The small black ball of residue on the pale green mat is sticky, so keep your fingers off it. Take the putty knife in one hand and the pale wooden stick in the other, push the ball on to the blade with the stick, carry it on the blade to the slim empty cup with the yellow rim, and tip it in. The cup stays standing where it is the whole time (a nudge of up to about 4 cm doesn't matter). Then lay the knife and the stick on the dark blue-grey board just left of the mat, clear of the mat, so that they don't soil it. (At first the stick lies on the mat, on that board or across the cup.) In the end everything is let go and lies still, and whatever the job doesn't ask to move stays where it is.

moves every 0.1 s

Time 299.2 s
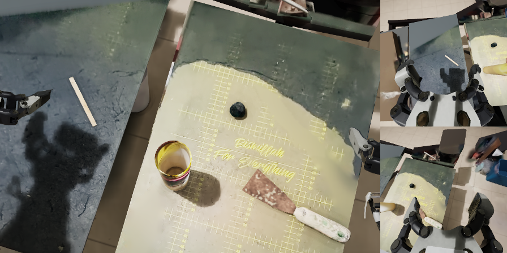C574 R578707309500558581600499501121e579702185 L432704328530560574592502461120e418696209

R495509493499493499460 L505511500495495500460
R491518486498485499460 L509521499491489499460
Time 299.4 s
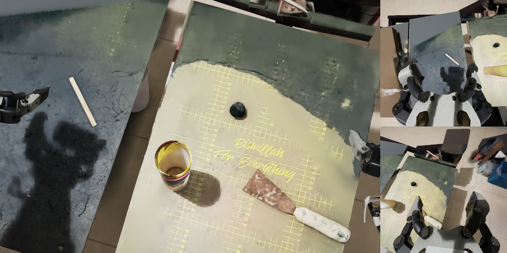C574 R575708307494558581600499509099e580702183 L432707328525564573594501467100e419696210

R489530476497478498460 L519532499486484498460
R488536471496473497467 L522540498482480498460
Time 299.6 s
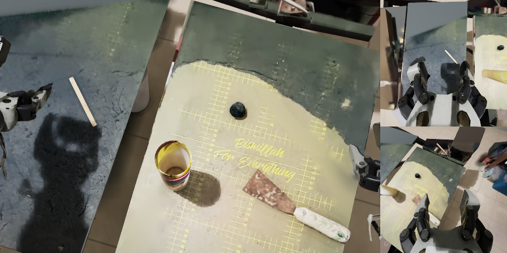C574 R572714302480560578596498527071e585699178 L435714328515571568598497481072e425698212

R487541468495471497479 L527543499481479498460
R488540469495470497491 L527543499481479498463e526502524
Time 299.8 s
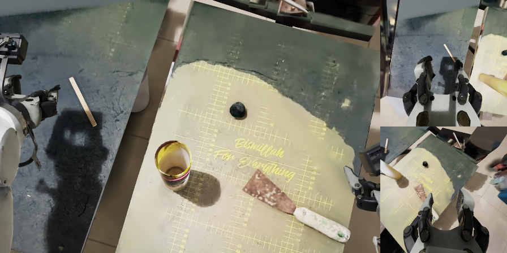C574 R568721296464562570588497548057e591696174 L439723327505580559600495498044e431699216

R487540469494470497500 L527542499481479497478e526500528
R487539470495471497500 L525543499480478498491
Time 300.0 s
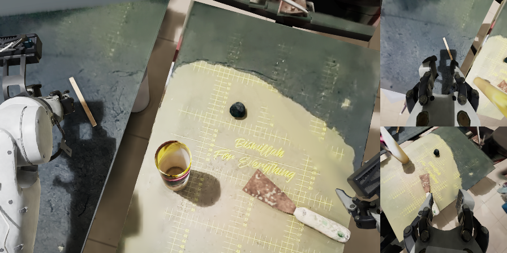C574 R565729289451565558575497566057e597693174 L443732327498588548599494515030e436699222

R484538470495470498500 L526543499480478498500
R484538470495470497500e532483517 L526543500481479498500
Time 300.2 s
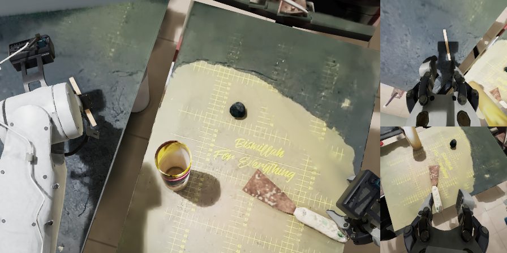C574 R561737283441567544559498581057e602690176 L447741327492594534595496532029e442697228

R488532476497476497500e529483518 L521536500484483498500
R492527479497480497500 L518528499487487499500
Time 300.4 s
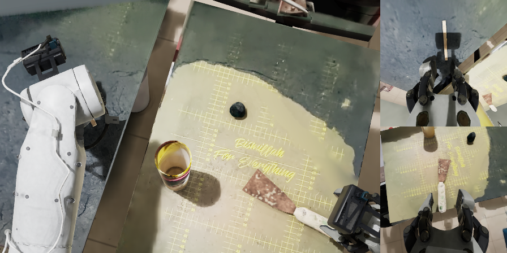C574 R559743278436569533544499590057e607687180 L451747327489597523590500543029e447695234

R495514489498490499500 L509514500493493499500
R499504498e507495505 L505505500498498499500
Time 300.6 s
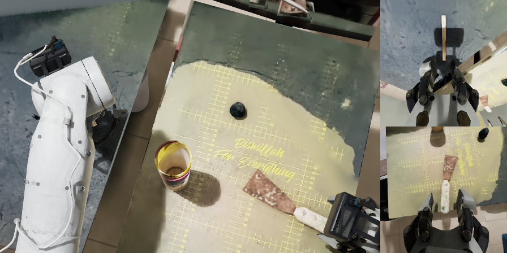C574 R558745276435570528540500592057e609686181 L453750327489598519589501546029e449694236

Re505496502
hold
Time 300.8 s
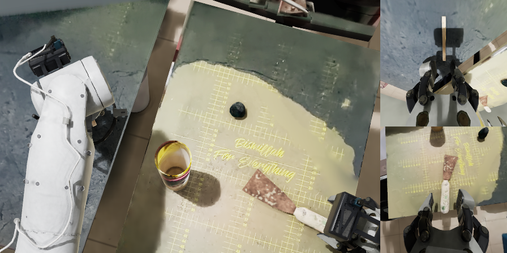C574 R558745276435570528540500592057e609685182 L453750327489597519588501547029e449694236

hold
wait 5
R501511500 L501509499
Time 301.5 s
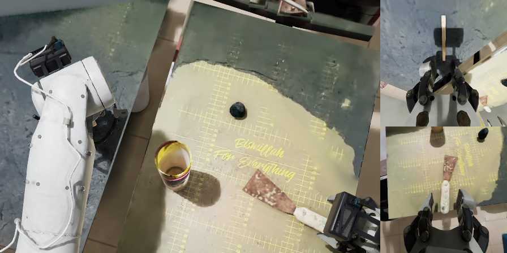C574 R558746276435570529540499592057e609686182 L453750327489597520588501547029e449694236

R501522500 L501519499
R500528499e502500508 L502524497
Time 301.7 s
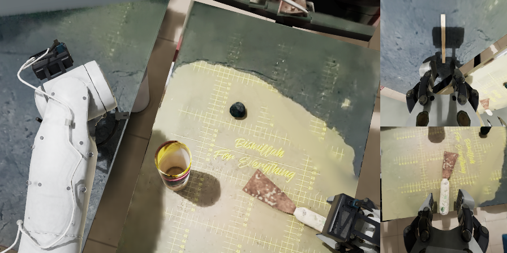C574 R558750277434570529540499592057e608687182 L453754327489597520588501547029e450694236

R499527500e506496510 L501523497
R502521498 L501516498
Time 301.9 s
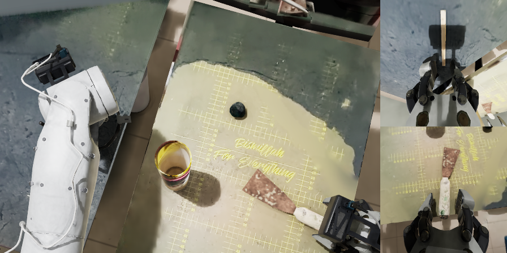C574 R558755277434570529540500592057e609686184 L453758326489597520588501547029e450694236

R501514499 L501511499
R500506500e506495505 L501504500
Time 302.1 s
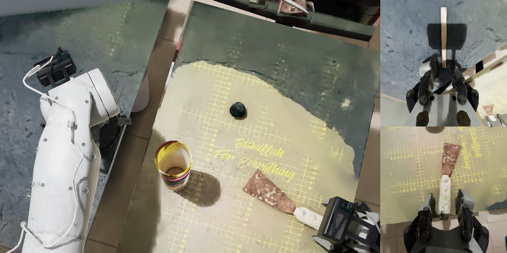C574 R558757277434570529540500592057e610686185 L453760326489597520588501547029e450694236

R500502500e507494504
R501501499 L501501499
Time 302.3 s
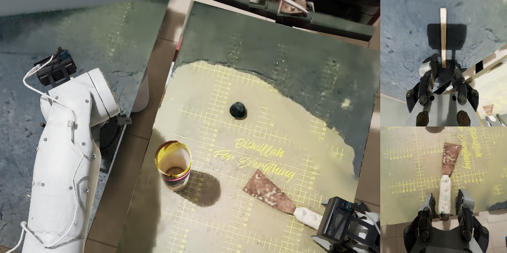C574 R558757276435570529540500592057e611685186 L453760327489597520588501547029e450694236

L501501499
L501501499
L501501499
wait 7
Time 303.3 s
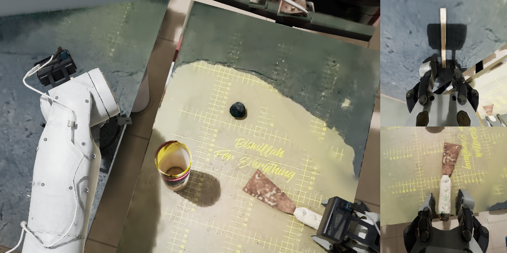C574 R558757276435570528540500592057e611685186 L453760327489597520588501547029e450694236

R501500500500500500460 L501501499499501500471
R501500500500500500460 L501501499499501500471
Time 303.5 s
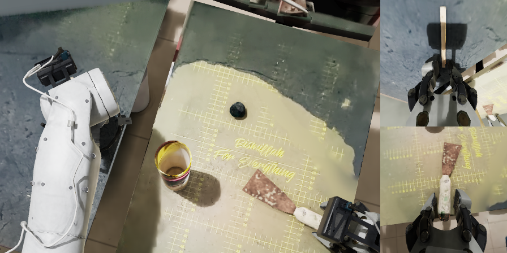C574 R558757277434570528540500592037e611685186 L453760326489598519588501547013e450694236

R500500499500500500460 L500499499500501500482
R500500500500500500471 L499498501500500500494
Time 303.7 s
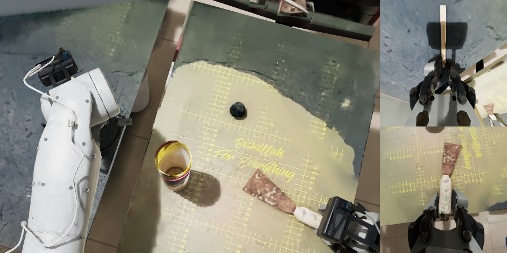C574 R558757277434570528540500592030e611685186 L454760326489598519589501546007e450694236

R500500500500500500471 L499499500500500500494
R500500500500500500471 L498499501500500500494
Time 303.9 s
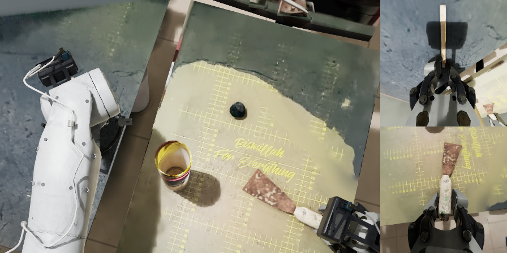C574 R558757277434570528540500592030e611685186 L454760326490598519589501546007e450694236

R500490501 L501487502500501500494
R500479503 L504476502501502501494
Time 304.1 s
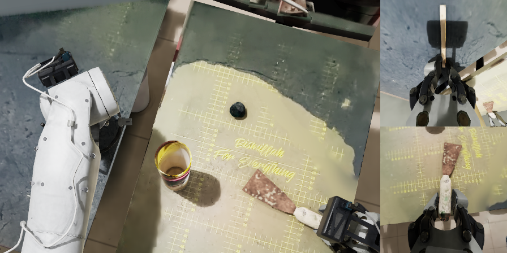C574 R558755276434570528540500592030e612684186 L454758325490598517589501545007e450694236

R499474526499501498490e510492521 L524474508503512501494
R497475546498502496490e505497541 L544481510503521501494
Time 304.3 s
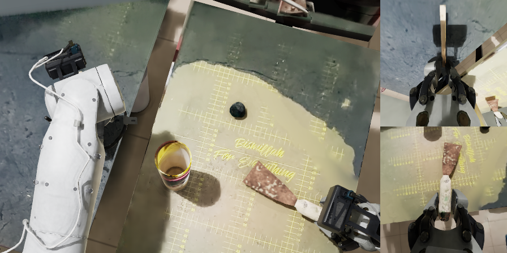C574 R558751282436572527541502591030e613683190 L460754326491598520593501536007e451694236

R496476560498502495490 L556486509502526501494
R494478563498503496490 L558488509502527501494
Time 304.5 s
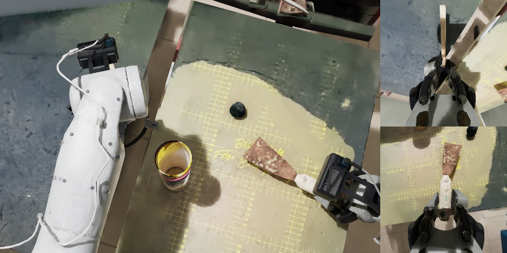C574 R557747293440575526543503590030e611684200 L471752328495597522598501518007e453693238

R493482551499502497490 L555490507501528501494
R495485537500501498490e497492535 L554491505500530501494
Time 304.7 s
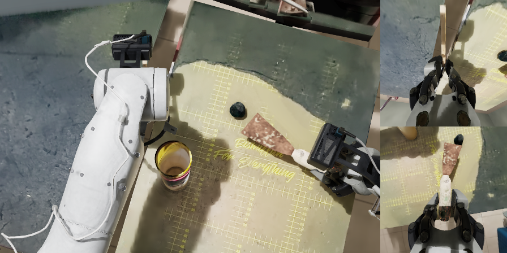C574 R556744302441576527544503590030e609684208 L482750329499597522600502497007e455691241

R498492519e505489520 L549493501498530501494
R501496507 L544494497498530501494
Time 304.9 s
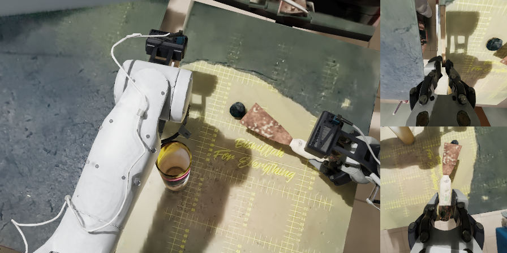C574 R556743305442577527544502590030e610683212 L492749328504598520597502475007e457689244

L539496494497530501494
L536497491495530502494e504487519
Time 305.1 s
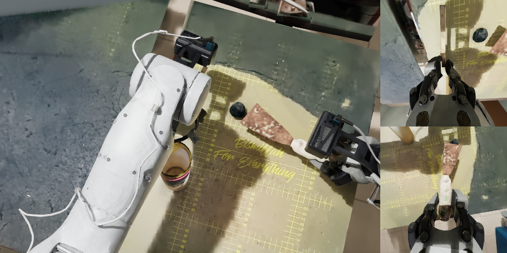C574 R556743305442577527544502590030e610682212 L501749326508598516589500454007e459687247

Re507491503 L529497493496525502494e503486519
Re509490504 L520498498498519502494
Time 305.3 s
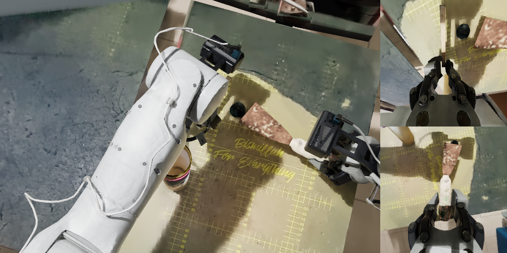C574 R556743305442577527544502590030e611681213 L506749324509599511580500440007e460685250

L509499501500509502494
L503498502
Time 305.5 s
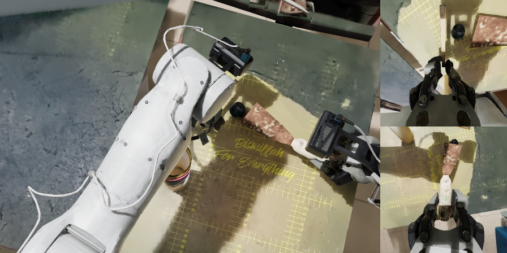C574 R556743305442577527544502590030e612680213 L508749324508599510577500436007e460683251

L500498502
L500498502
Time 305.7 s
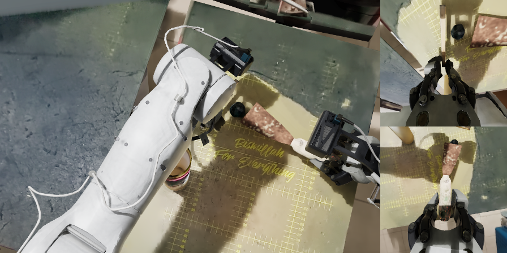C574 R556743305442577527544502590030e612680213 L508749324508599510577500436007e460683251

L500498502
L500498502
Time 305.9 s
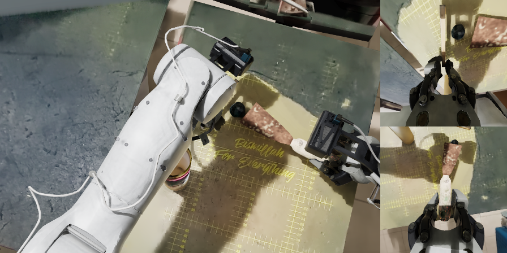C574 R556743305442577527544502590030e612680213 L508749324508599511577501436007e460683251

L500498502
hold
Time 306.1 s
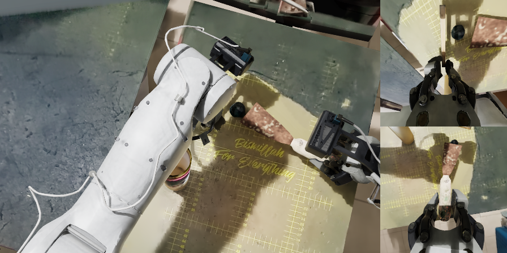C574 R556743305442577527544502590030e612680213 L508749324508599511577501436007e461683251

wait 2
R499509500 L500510500500501500494
R499518501 L500520498
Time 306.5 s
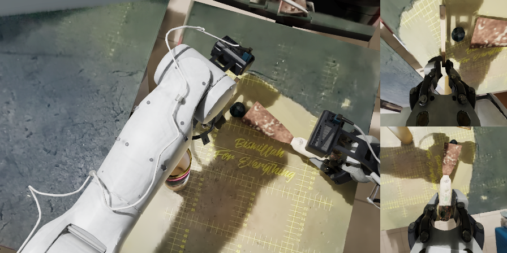C574 R556744306442577528544501590030e611680213 L508751325509599512577501436007e461683251

R499525499 L501524492499502500494
R498526498 L505521489
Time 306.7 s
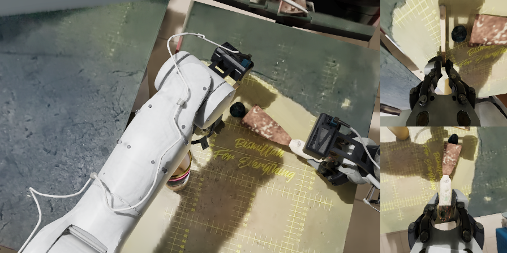C574 R556749306442577528544501590030e610681214 L509755324509599512576501435007e461684251

R499521498e499498506 L509512487
R498516498e502495507 L512504487e499501499
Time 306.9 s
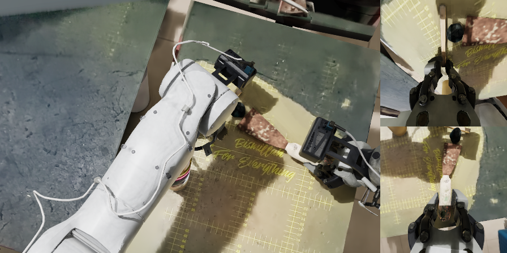C574 R555753306441576527544502590030e609681215 L511757321509599511576500435007e461684250

R502508499 L514500487e498501500
R502503499 L511500489
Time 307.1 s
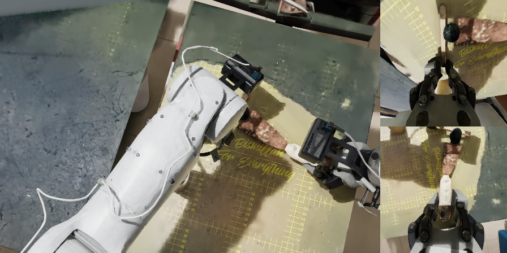C574 R555754306441576527544502590030e610681216 L513757319509599511576501435007e461684250

R502501499 L512500489
L514500487
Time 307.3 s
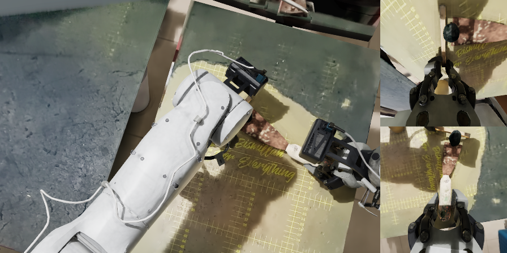C574 R555754305442577527544502590030e610680216 L515756318508599512576501435007e461685249

Re504493504 L514499486
Re505492505 L514499485
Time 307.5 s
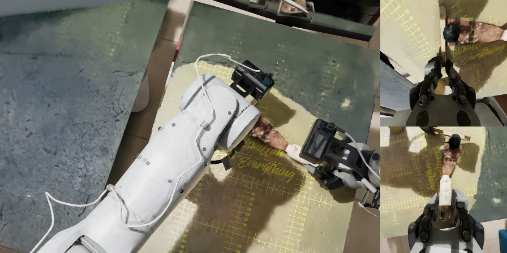C574 R555754305442577527544502590030e611680216 L518756316509599512576501435007e462685248

R501498500501500502490 L505494493e493500504
R501495499504500505490 L496487501e487498509
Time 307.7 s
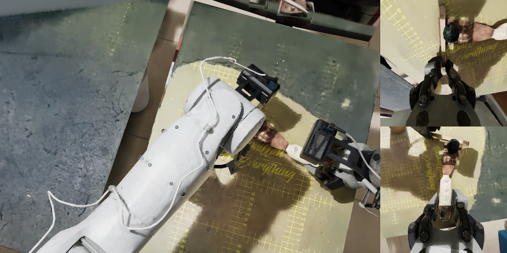C574 R555754305440575528544502590030e612679216 L519754314509599510576500435007e461685249

R501493499506501507490 L484480512
R502493498506501508490 L484475514
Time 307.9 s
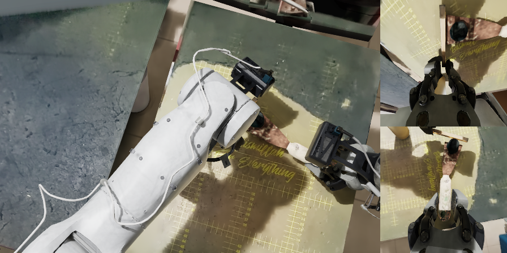C574 R555752305436570532544500590030e613679214 L516750317509599511575501434007e459684251

R502494498505500507490 L486476513
R502495499505500506490e508492498 L488479512
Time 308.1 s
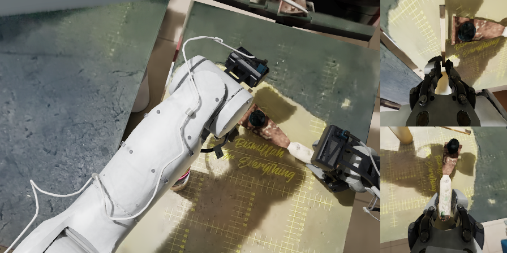C574 R555750305433566534544499590030e613678212 L513745319509599511575500434007e457684252

R502497500503501504490e507492501 L493489507e491496509
R503501498 L497496503e494497506
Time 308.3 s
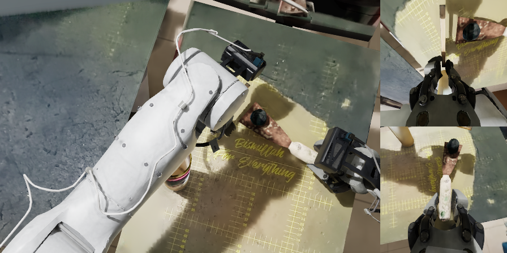C574 R556750305432564535545498590030e615677212 L512744320509599511576500435007e455683253

hold
hold
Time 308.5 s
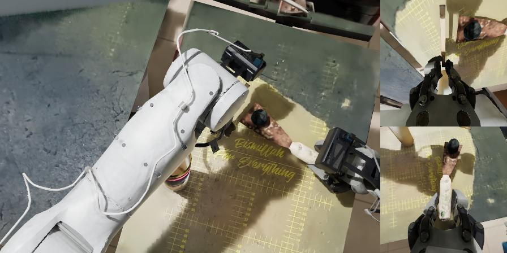C574 R556750305432564535545498589030e615677212 L512744320509599511575501434007e455683254

hold
hold
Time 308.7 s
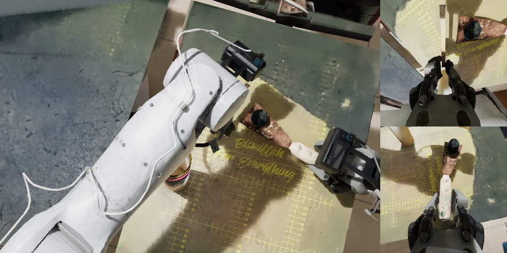C574 R556750305432564535545498589030e615677212 L512744320509599511575501434007e455683254

hold
hold
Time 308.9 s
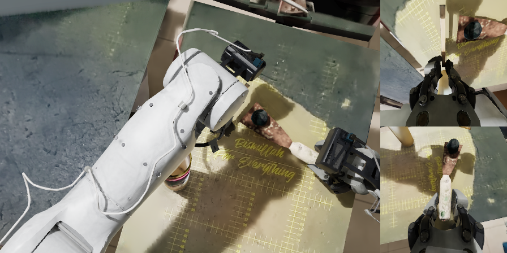C574 R556750305432564536545498589030e615677212 L512744320509599511575500434007e455683254

hold
hold
R498494497 L487501504
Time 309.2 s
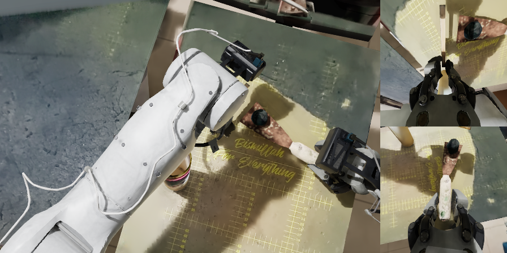C574 R556750305432564536545498589030e615676212 L511743320509599511575500434007e454683254

R497487494500499500490 L473501507499498500494
R494476487 L450503513499496501494
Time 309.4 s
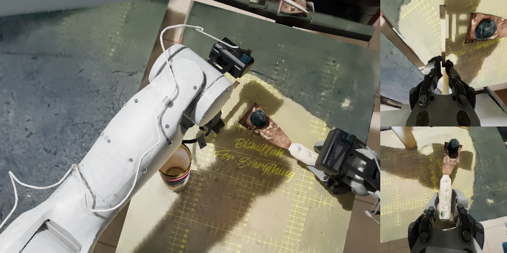C574 R555746303431564535544498590030e617675211 L505744322509599510577499436007e449683255

R493468482500498500490 L436502517500496502494
R489459477500497500490 L430502519500496501494
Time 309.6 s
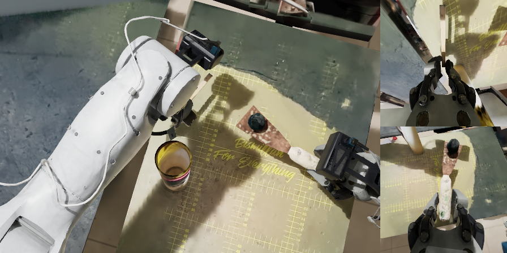C574 R553739299431564534543499590030e620671207 L492744326508599510578500438007e440683256

R488454474500497499490 L430503519500496501494
R484454472501496500490 L430503518501497500494
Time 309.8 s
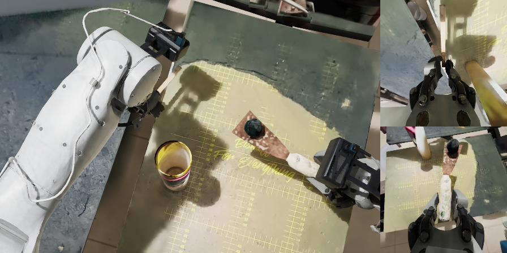C574 R550730294430564533542499591030e624667204 L478744329508599511579500439007e432683255

R482457470501495500490 L430503517e455490500
R478465469500494499490 L429504517502500499494e454487499
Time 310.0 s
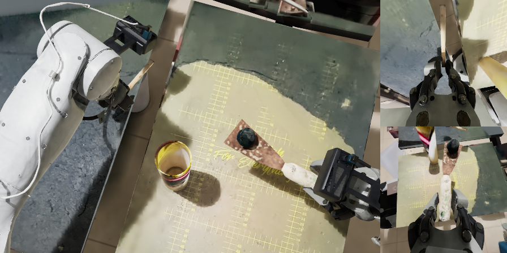C574 R547722288429564531538499592030e627662201 L465745333509599512579500439007e424681255

R474469469500493499490 L427504518503501499494
R473477472500493500490 L428505516503502498494
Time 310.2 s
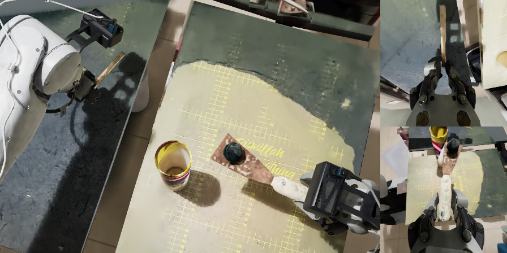C574 R541716282428564527534499594030e628660199 L451745336511598514578500438007e416678254

R475482475501493500490 L429506514503504498494
R481489482501495500490 L442505511503503498494
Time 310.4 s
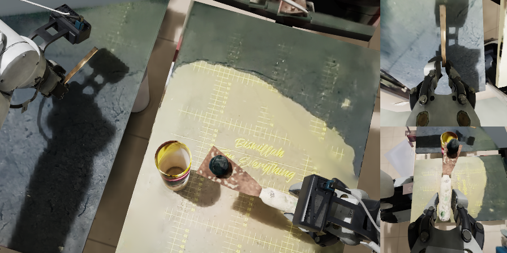C574 R536713277427563524530498595030e628659199 L438746339513598516576501435007e411676253

R487492487500497500490 L457504508502501498494
R494497494 L479503503e490492501
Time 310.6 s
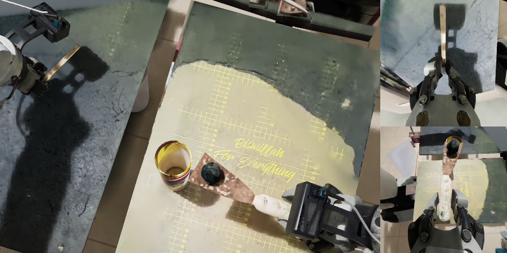C574 R534712275426563523528498596030e628659199 L431747340515597517576500434007e408675253

R498500498 L492501500e494494502
hold
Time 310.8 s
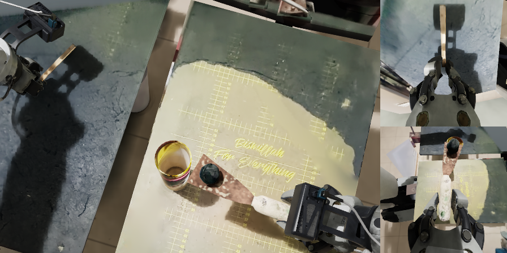C574 R534711275426564523528498596030e628659199 L430747340515597517576500435007e407674253

hold
hold
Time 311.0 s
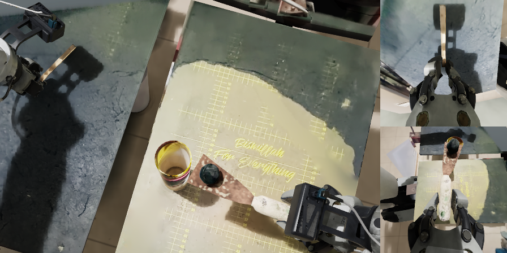C574 R534711275426564523528498596030e628659199 L430747340515597517576500435007e407673253

hold
R495496503497500494490
R490491506494500489490
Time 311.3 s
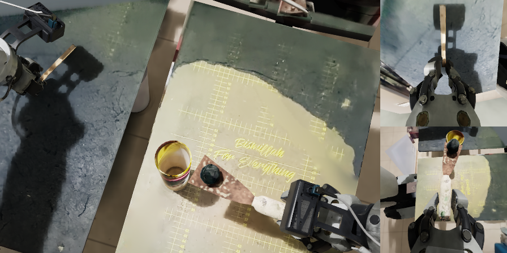C574 R534712275431569521529501596030e627660202 L430747340515597517576500435007e407673253

R483480509493498487490
R484478510492498485490
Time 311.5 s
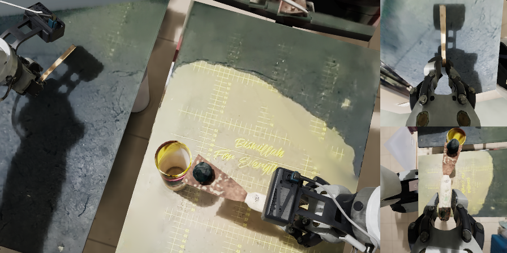C574 R531709276439578515529504596030e624663210 L430747340515597517576500435007e407673253

R487477509494499487490
R490478507495499488490
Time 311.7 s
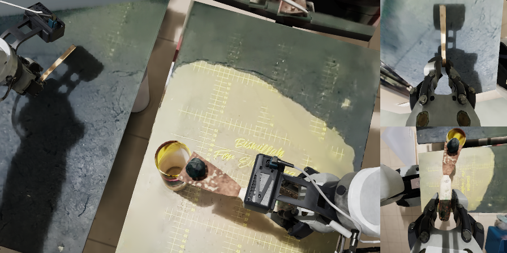C574 R529705278446584511529506596030e620664219 L430747340515597517576500435007e407673253

R493482505495499489490
R492483505495499490490
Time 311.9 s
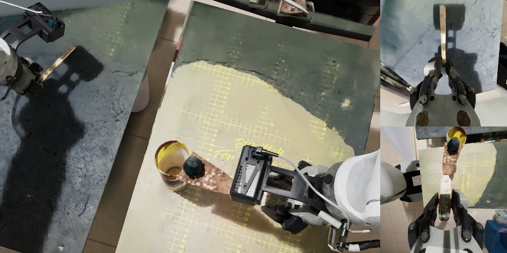C574 R528702278453588507529508595030e617664226 L430747340515597517576500435007e407673253

R493485505495500490490e488478536
R493485505495500490490e488472535
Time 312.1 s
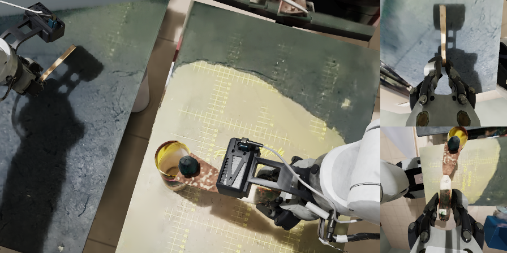C574 R526699279459591503530510595030e614660233 L430747340515597517576500435007e407673253

R496487507496499490490
R494487506496499491490
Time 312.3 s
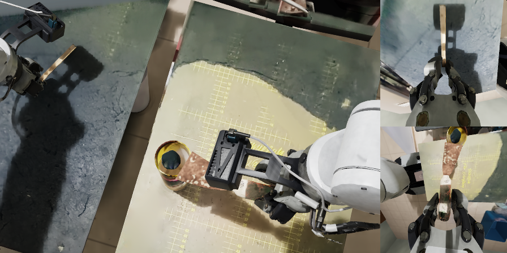C574 R525697280465594499530512595030e612655239 L430747340515597517576500435007e407673253

R496492504497500495490e494474518
R500496504
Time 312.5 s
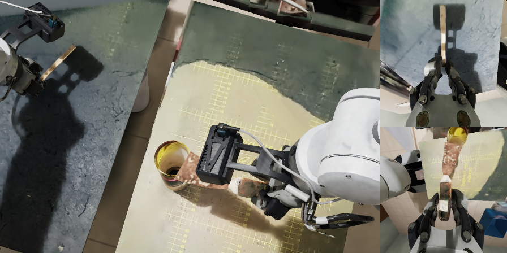C574 R524696280468595498530512595030e611651242 L430747340515597517576500435007e407673253

R501500502
hold
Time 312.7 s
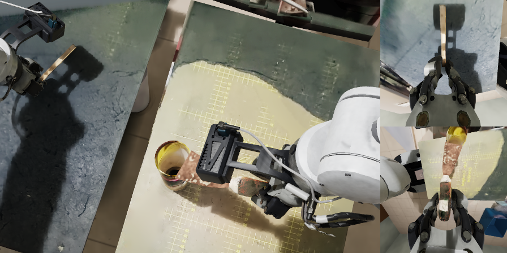C574 R524696280469595498530512594030e611650242 L430747340515597517576500435007e407673253

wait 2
R489500499502502503490
R477501497504503506490
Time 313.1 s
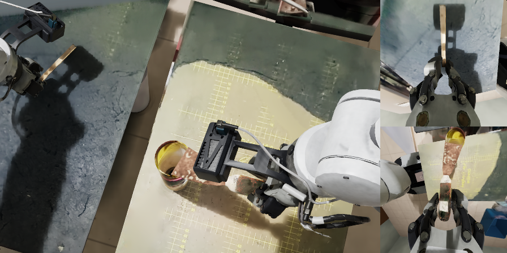C574 R522695281466594501533511594030e610651242 L430747340515597517576500435007e407673253

R457503493507505511490
R442503491509507514490e492506506
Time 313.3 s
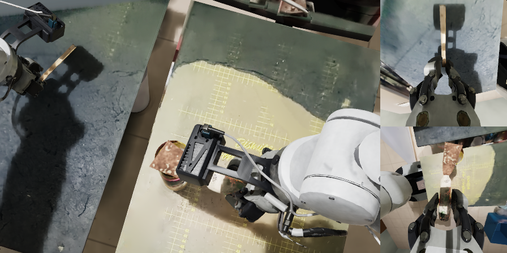C574 R512696280458590509537508592030e609653242 L430747340515597517576500435007e407673253

R436508489509506515490e484511510
R436513492509505513490
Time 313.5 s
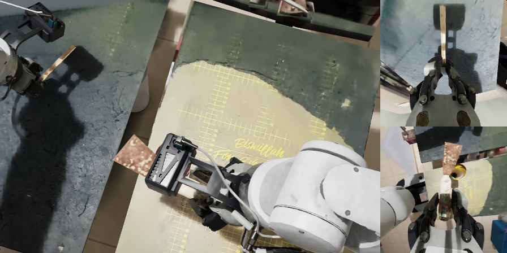C574 R499697280449584518542505591030e606655244 L430747340515597517576500435007e407673253

R437522494507504511490
R438529496505503509490 Le496495502
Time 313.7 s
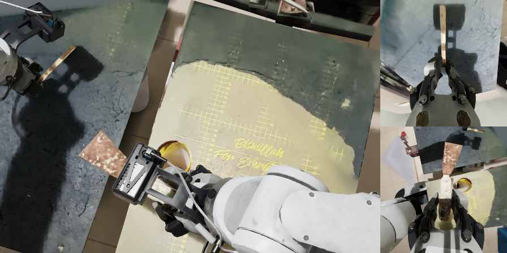C574 R487701280444579525544504590030e599661247 L430747340515597517576500435007e406673253

R442536500503502507490 Le496494503
R444540502503501505490e455535503 L498500500
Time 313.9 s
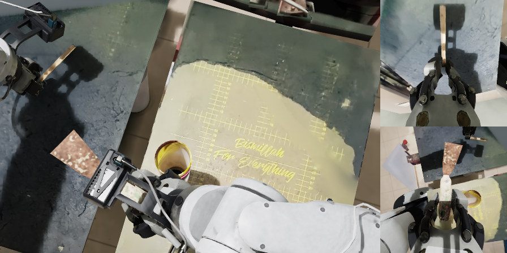C574 R475708281440575528545503589030e591667248 L430747340515597517576500435007e406672253

R448544505502501503490e454534499
R449546505501501503490
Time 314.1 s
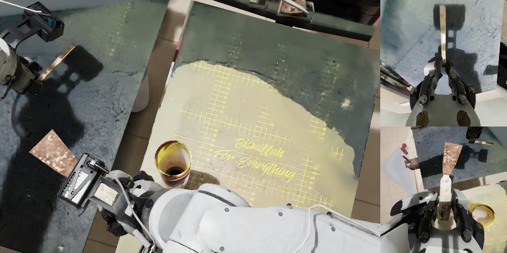C574 R465716283439573530546502589030e581673248 L429747341515597517576500435007e405672253

R451548508501501502490
R452549508501501501490
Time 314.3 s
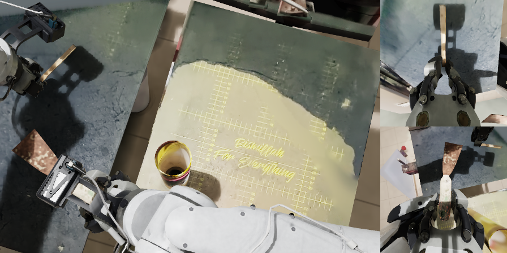C574 R455726285438572532547502588030e572677248 L430747340515597517576500434007e406672253

R453549509501501500490 L502507499500504500494
R454549509501500500490 L503513498500508500494
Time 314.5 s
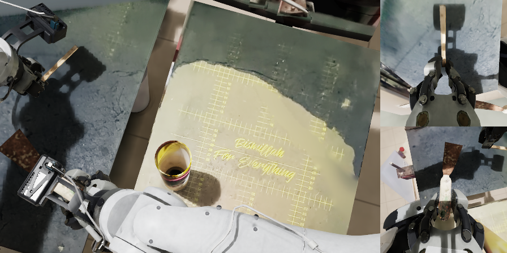C574 R446735288438571533548501588030e562680246 L430748340516597517573500431007e406672254

R459547508501500501490 L501519498500503501494
R464546507501501500490e448511480 L500520500500498501494
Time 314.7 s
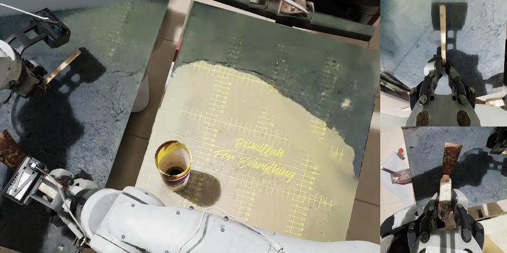C574 R438744290437570534548500588030e552682244 L430752341515597517572501431007e407673254

R479540503e463509482 L498520499499496500494
R491532498 L497519499499495500494
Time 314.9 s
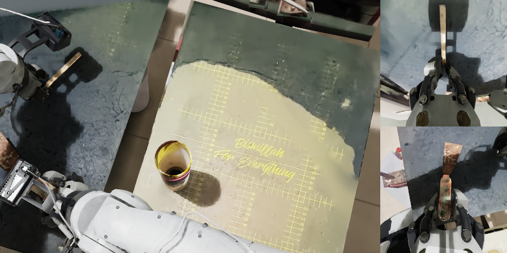C574 R434751290438570534548500588030e545683240 L430756340515597517574501433007e408673254

R499521499 L498514500500497500494
R499514498 L500512499
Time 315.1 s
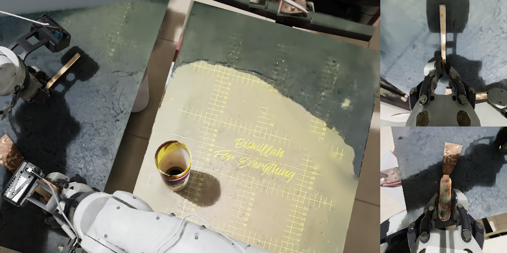C574 R435755290438570535549500587030e543684239 L430758341515597518575501434007e409674255

R497505498 L500507499
R498502498 L500503499
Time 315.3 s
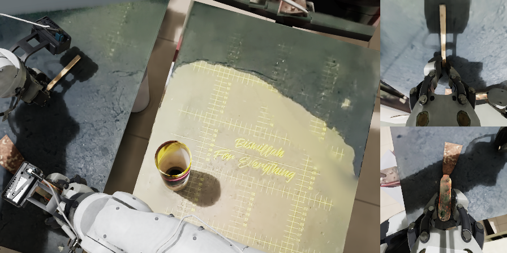C574 R435756290438571535549500587030e542684239 L430759340515597518575501434007e410674255

R498500498
R498500498
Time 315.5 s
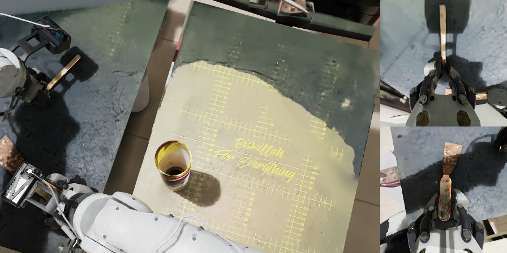C574 R434756290438570534548500587030e542684239 L430759340515597518575501434007e410674255

hold
hold
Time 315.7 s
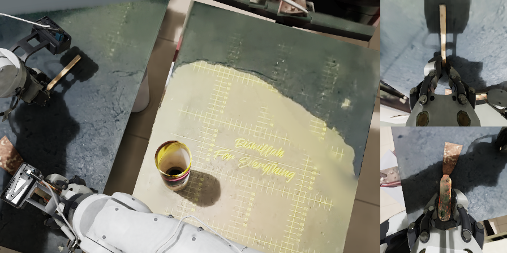C574 R434756290438570534548500588030e542684239 L430759340515597518575501434007e410674255

hold
hold
R500500500500500501523 L500500500500500500529
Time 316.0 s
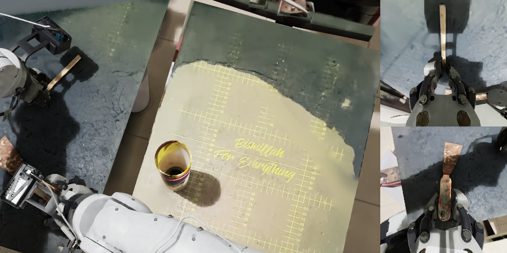C574 R434756290438570534548500588030e542684239 L430759340515597518575501434009e410674255

R500500500500500501523 L500500500500500500529
R501500500500500500520 L500500500500500500523
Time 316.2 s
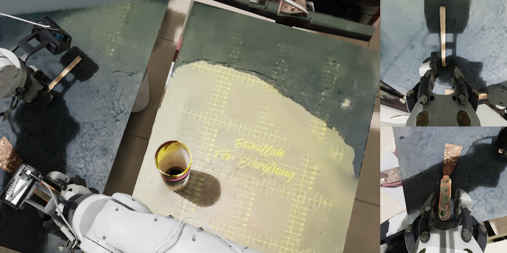C574 R434756290437570534548500588049e542684239 L430759340515597518575501434031e410674255

L500500500500500500507
hold
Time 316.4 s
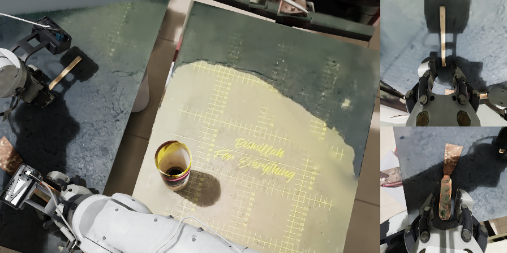C574 R434756290437570534548500588051e542684239 L430759340515597518575501434035e410674255

R502501501
hold
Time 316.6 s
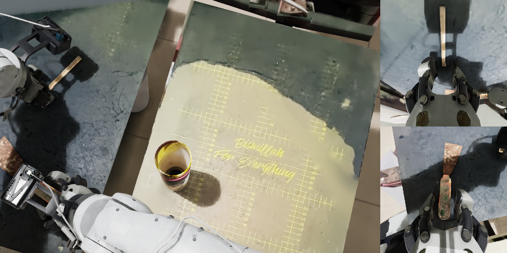C574 R434756290437570534548500588051e542684239 L430759340515597518575501434035e410674255

hold
R500491500 L500492500
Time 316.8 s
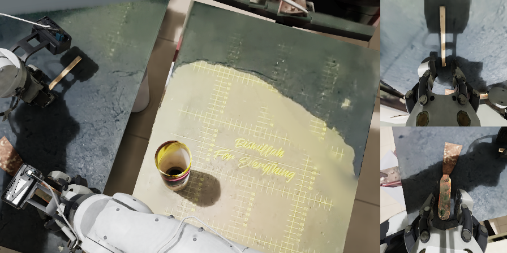C574 R434756290437570534548500588051e543684239 L430759340514597517575501434035e410674255

R500482501 L500483500
R502472500 L497472499
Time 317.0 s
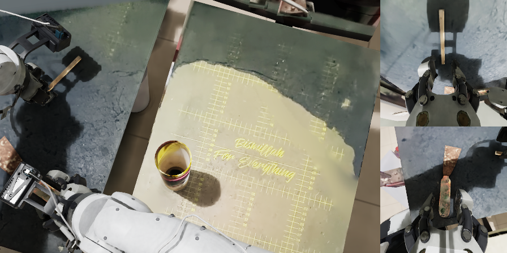C574 R435752289438570534548500588051e545684240 L430755340515597517575500434035e408674254

R506467498 L494467495
R510463494 L490464491
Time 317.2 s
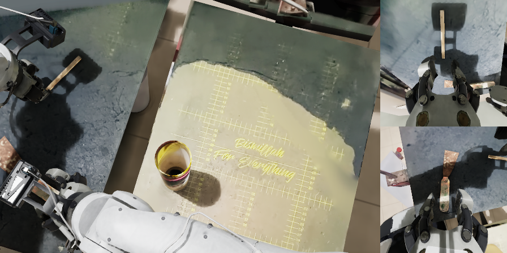C574 R436746289438570534548500588051e549683242 L429748339515597517575500434035e404672252

R513462493 L488464488
R512468493 L488470490
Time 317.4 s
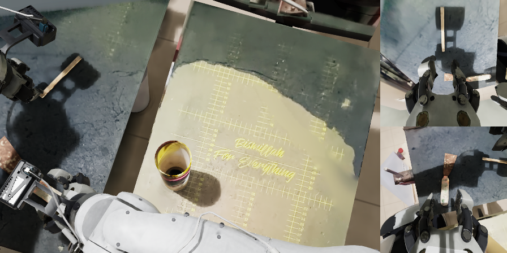C574 R439739287438570534548500588051e554682244 L427741336515597517575500434035e400671249

R510474495 L491476492
R505486498e508502499 L496487495
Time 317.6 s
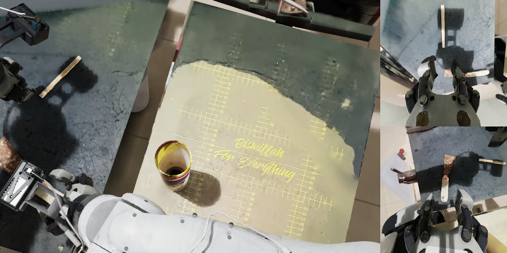C574 R441734286438570534548500588051e556682244 L425737335515597518575501434035e397670248

R501495500e502503497 L498496498e494494500
Le497495501
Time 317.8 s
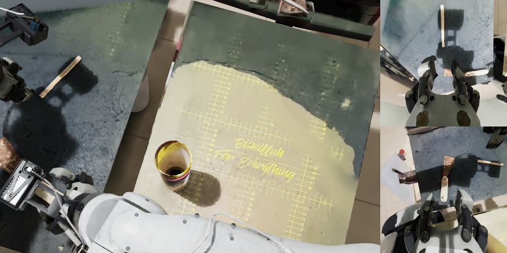C574 R441734286437570535548500588051e557682244 L425737335515597518575501434035e396669248

L498499500
hold
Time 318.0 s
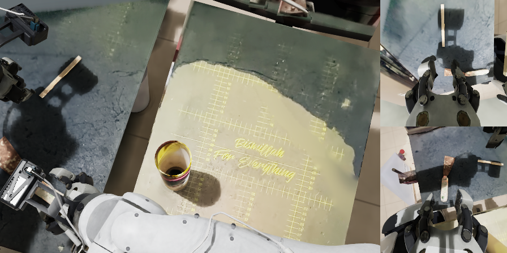C574 R441734286437570535548500588051e557683244 L425737335515597518575501434035e396669248

hold
hold
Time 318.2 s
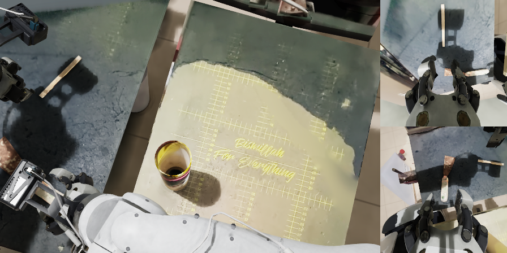C574 R441734286437570534548500588051e557683244 L425737335515597518575501434035e396669248

hold
hold
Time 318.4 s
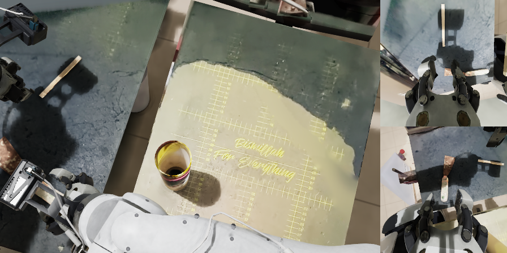C574 R441734286437570534548500588051e557683244 L425737335515597518575501434035e396669248

hold
hold
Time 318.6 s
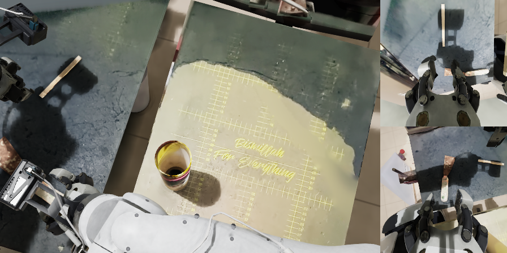C574 R441734286437570534548500588051e557683244 L425737335515597518575501434035e396669248

hold
hold
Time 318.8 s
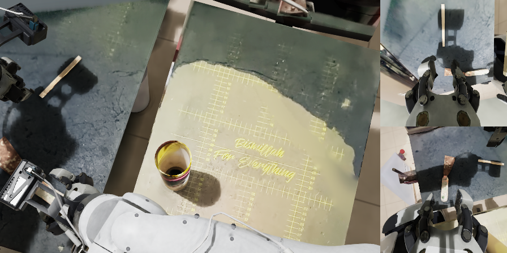C574 R441734286437570534548500588051e557683244 L425737335515597518575501434035e396669248

hold
hold
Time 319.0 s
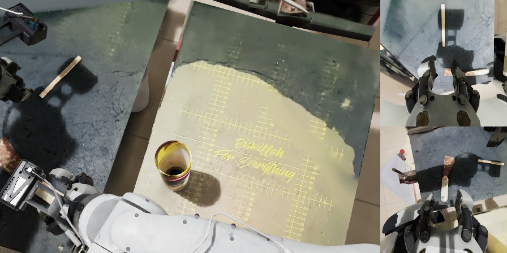C574 R441734286437570534548500588051e557683244 L425737335515597518575501434035e396669248

done
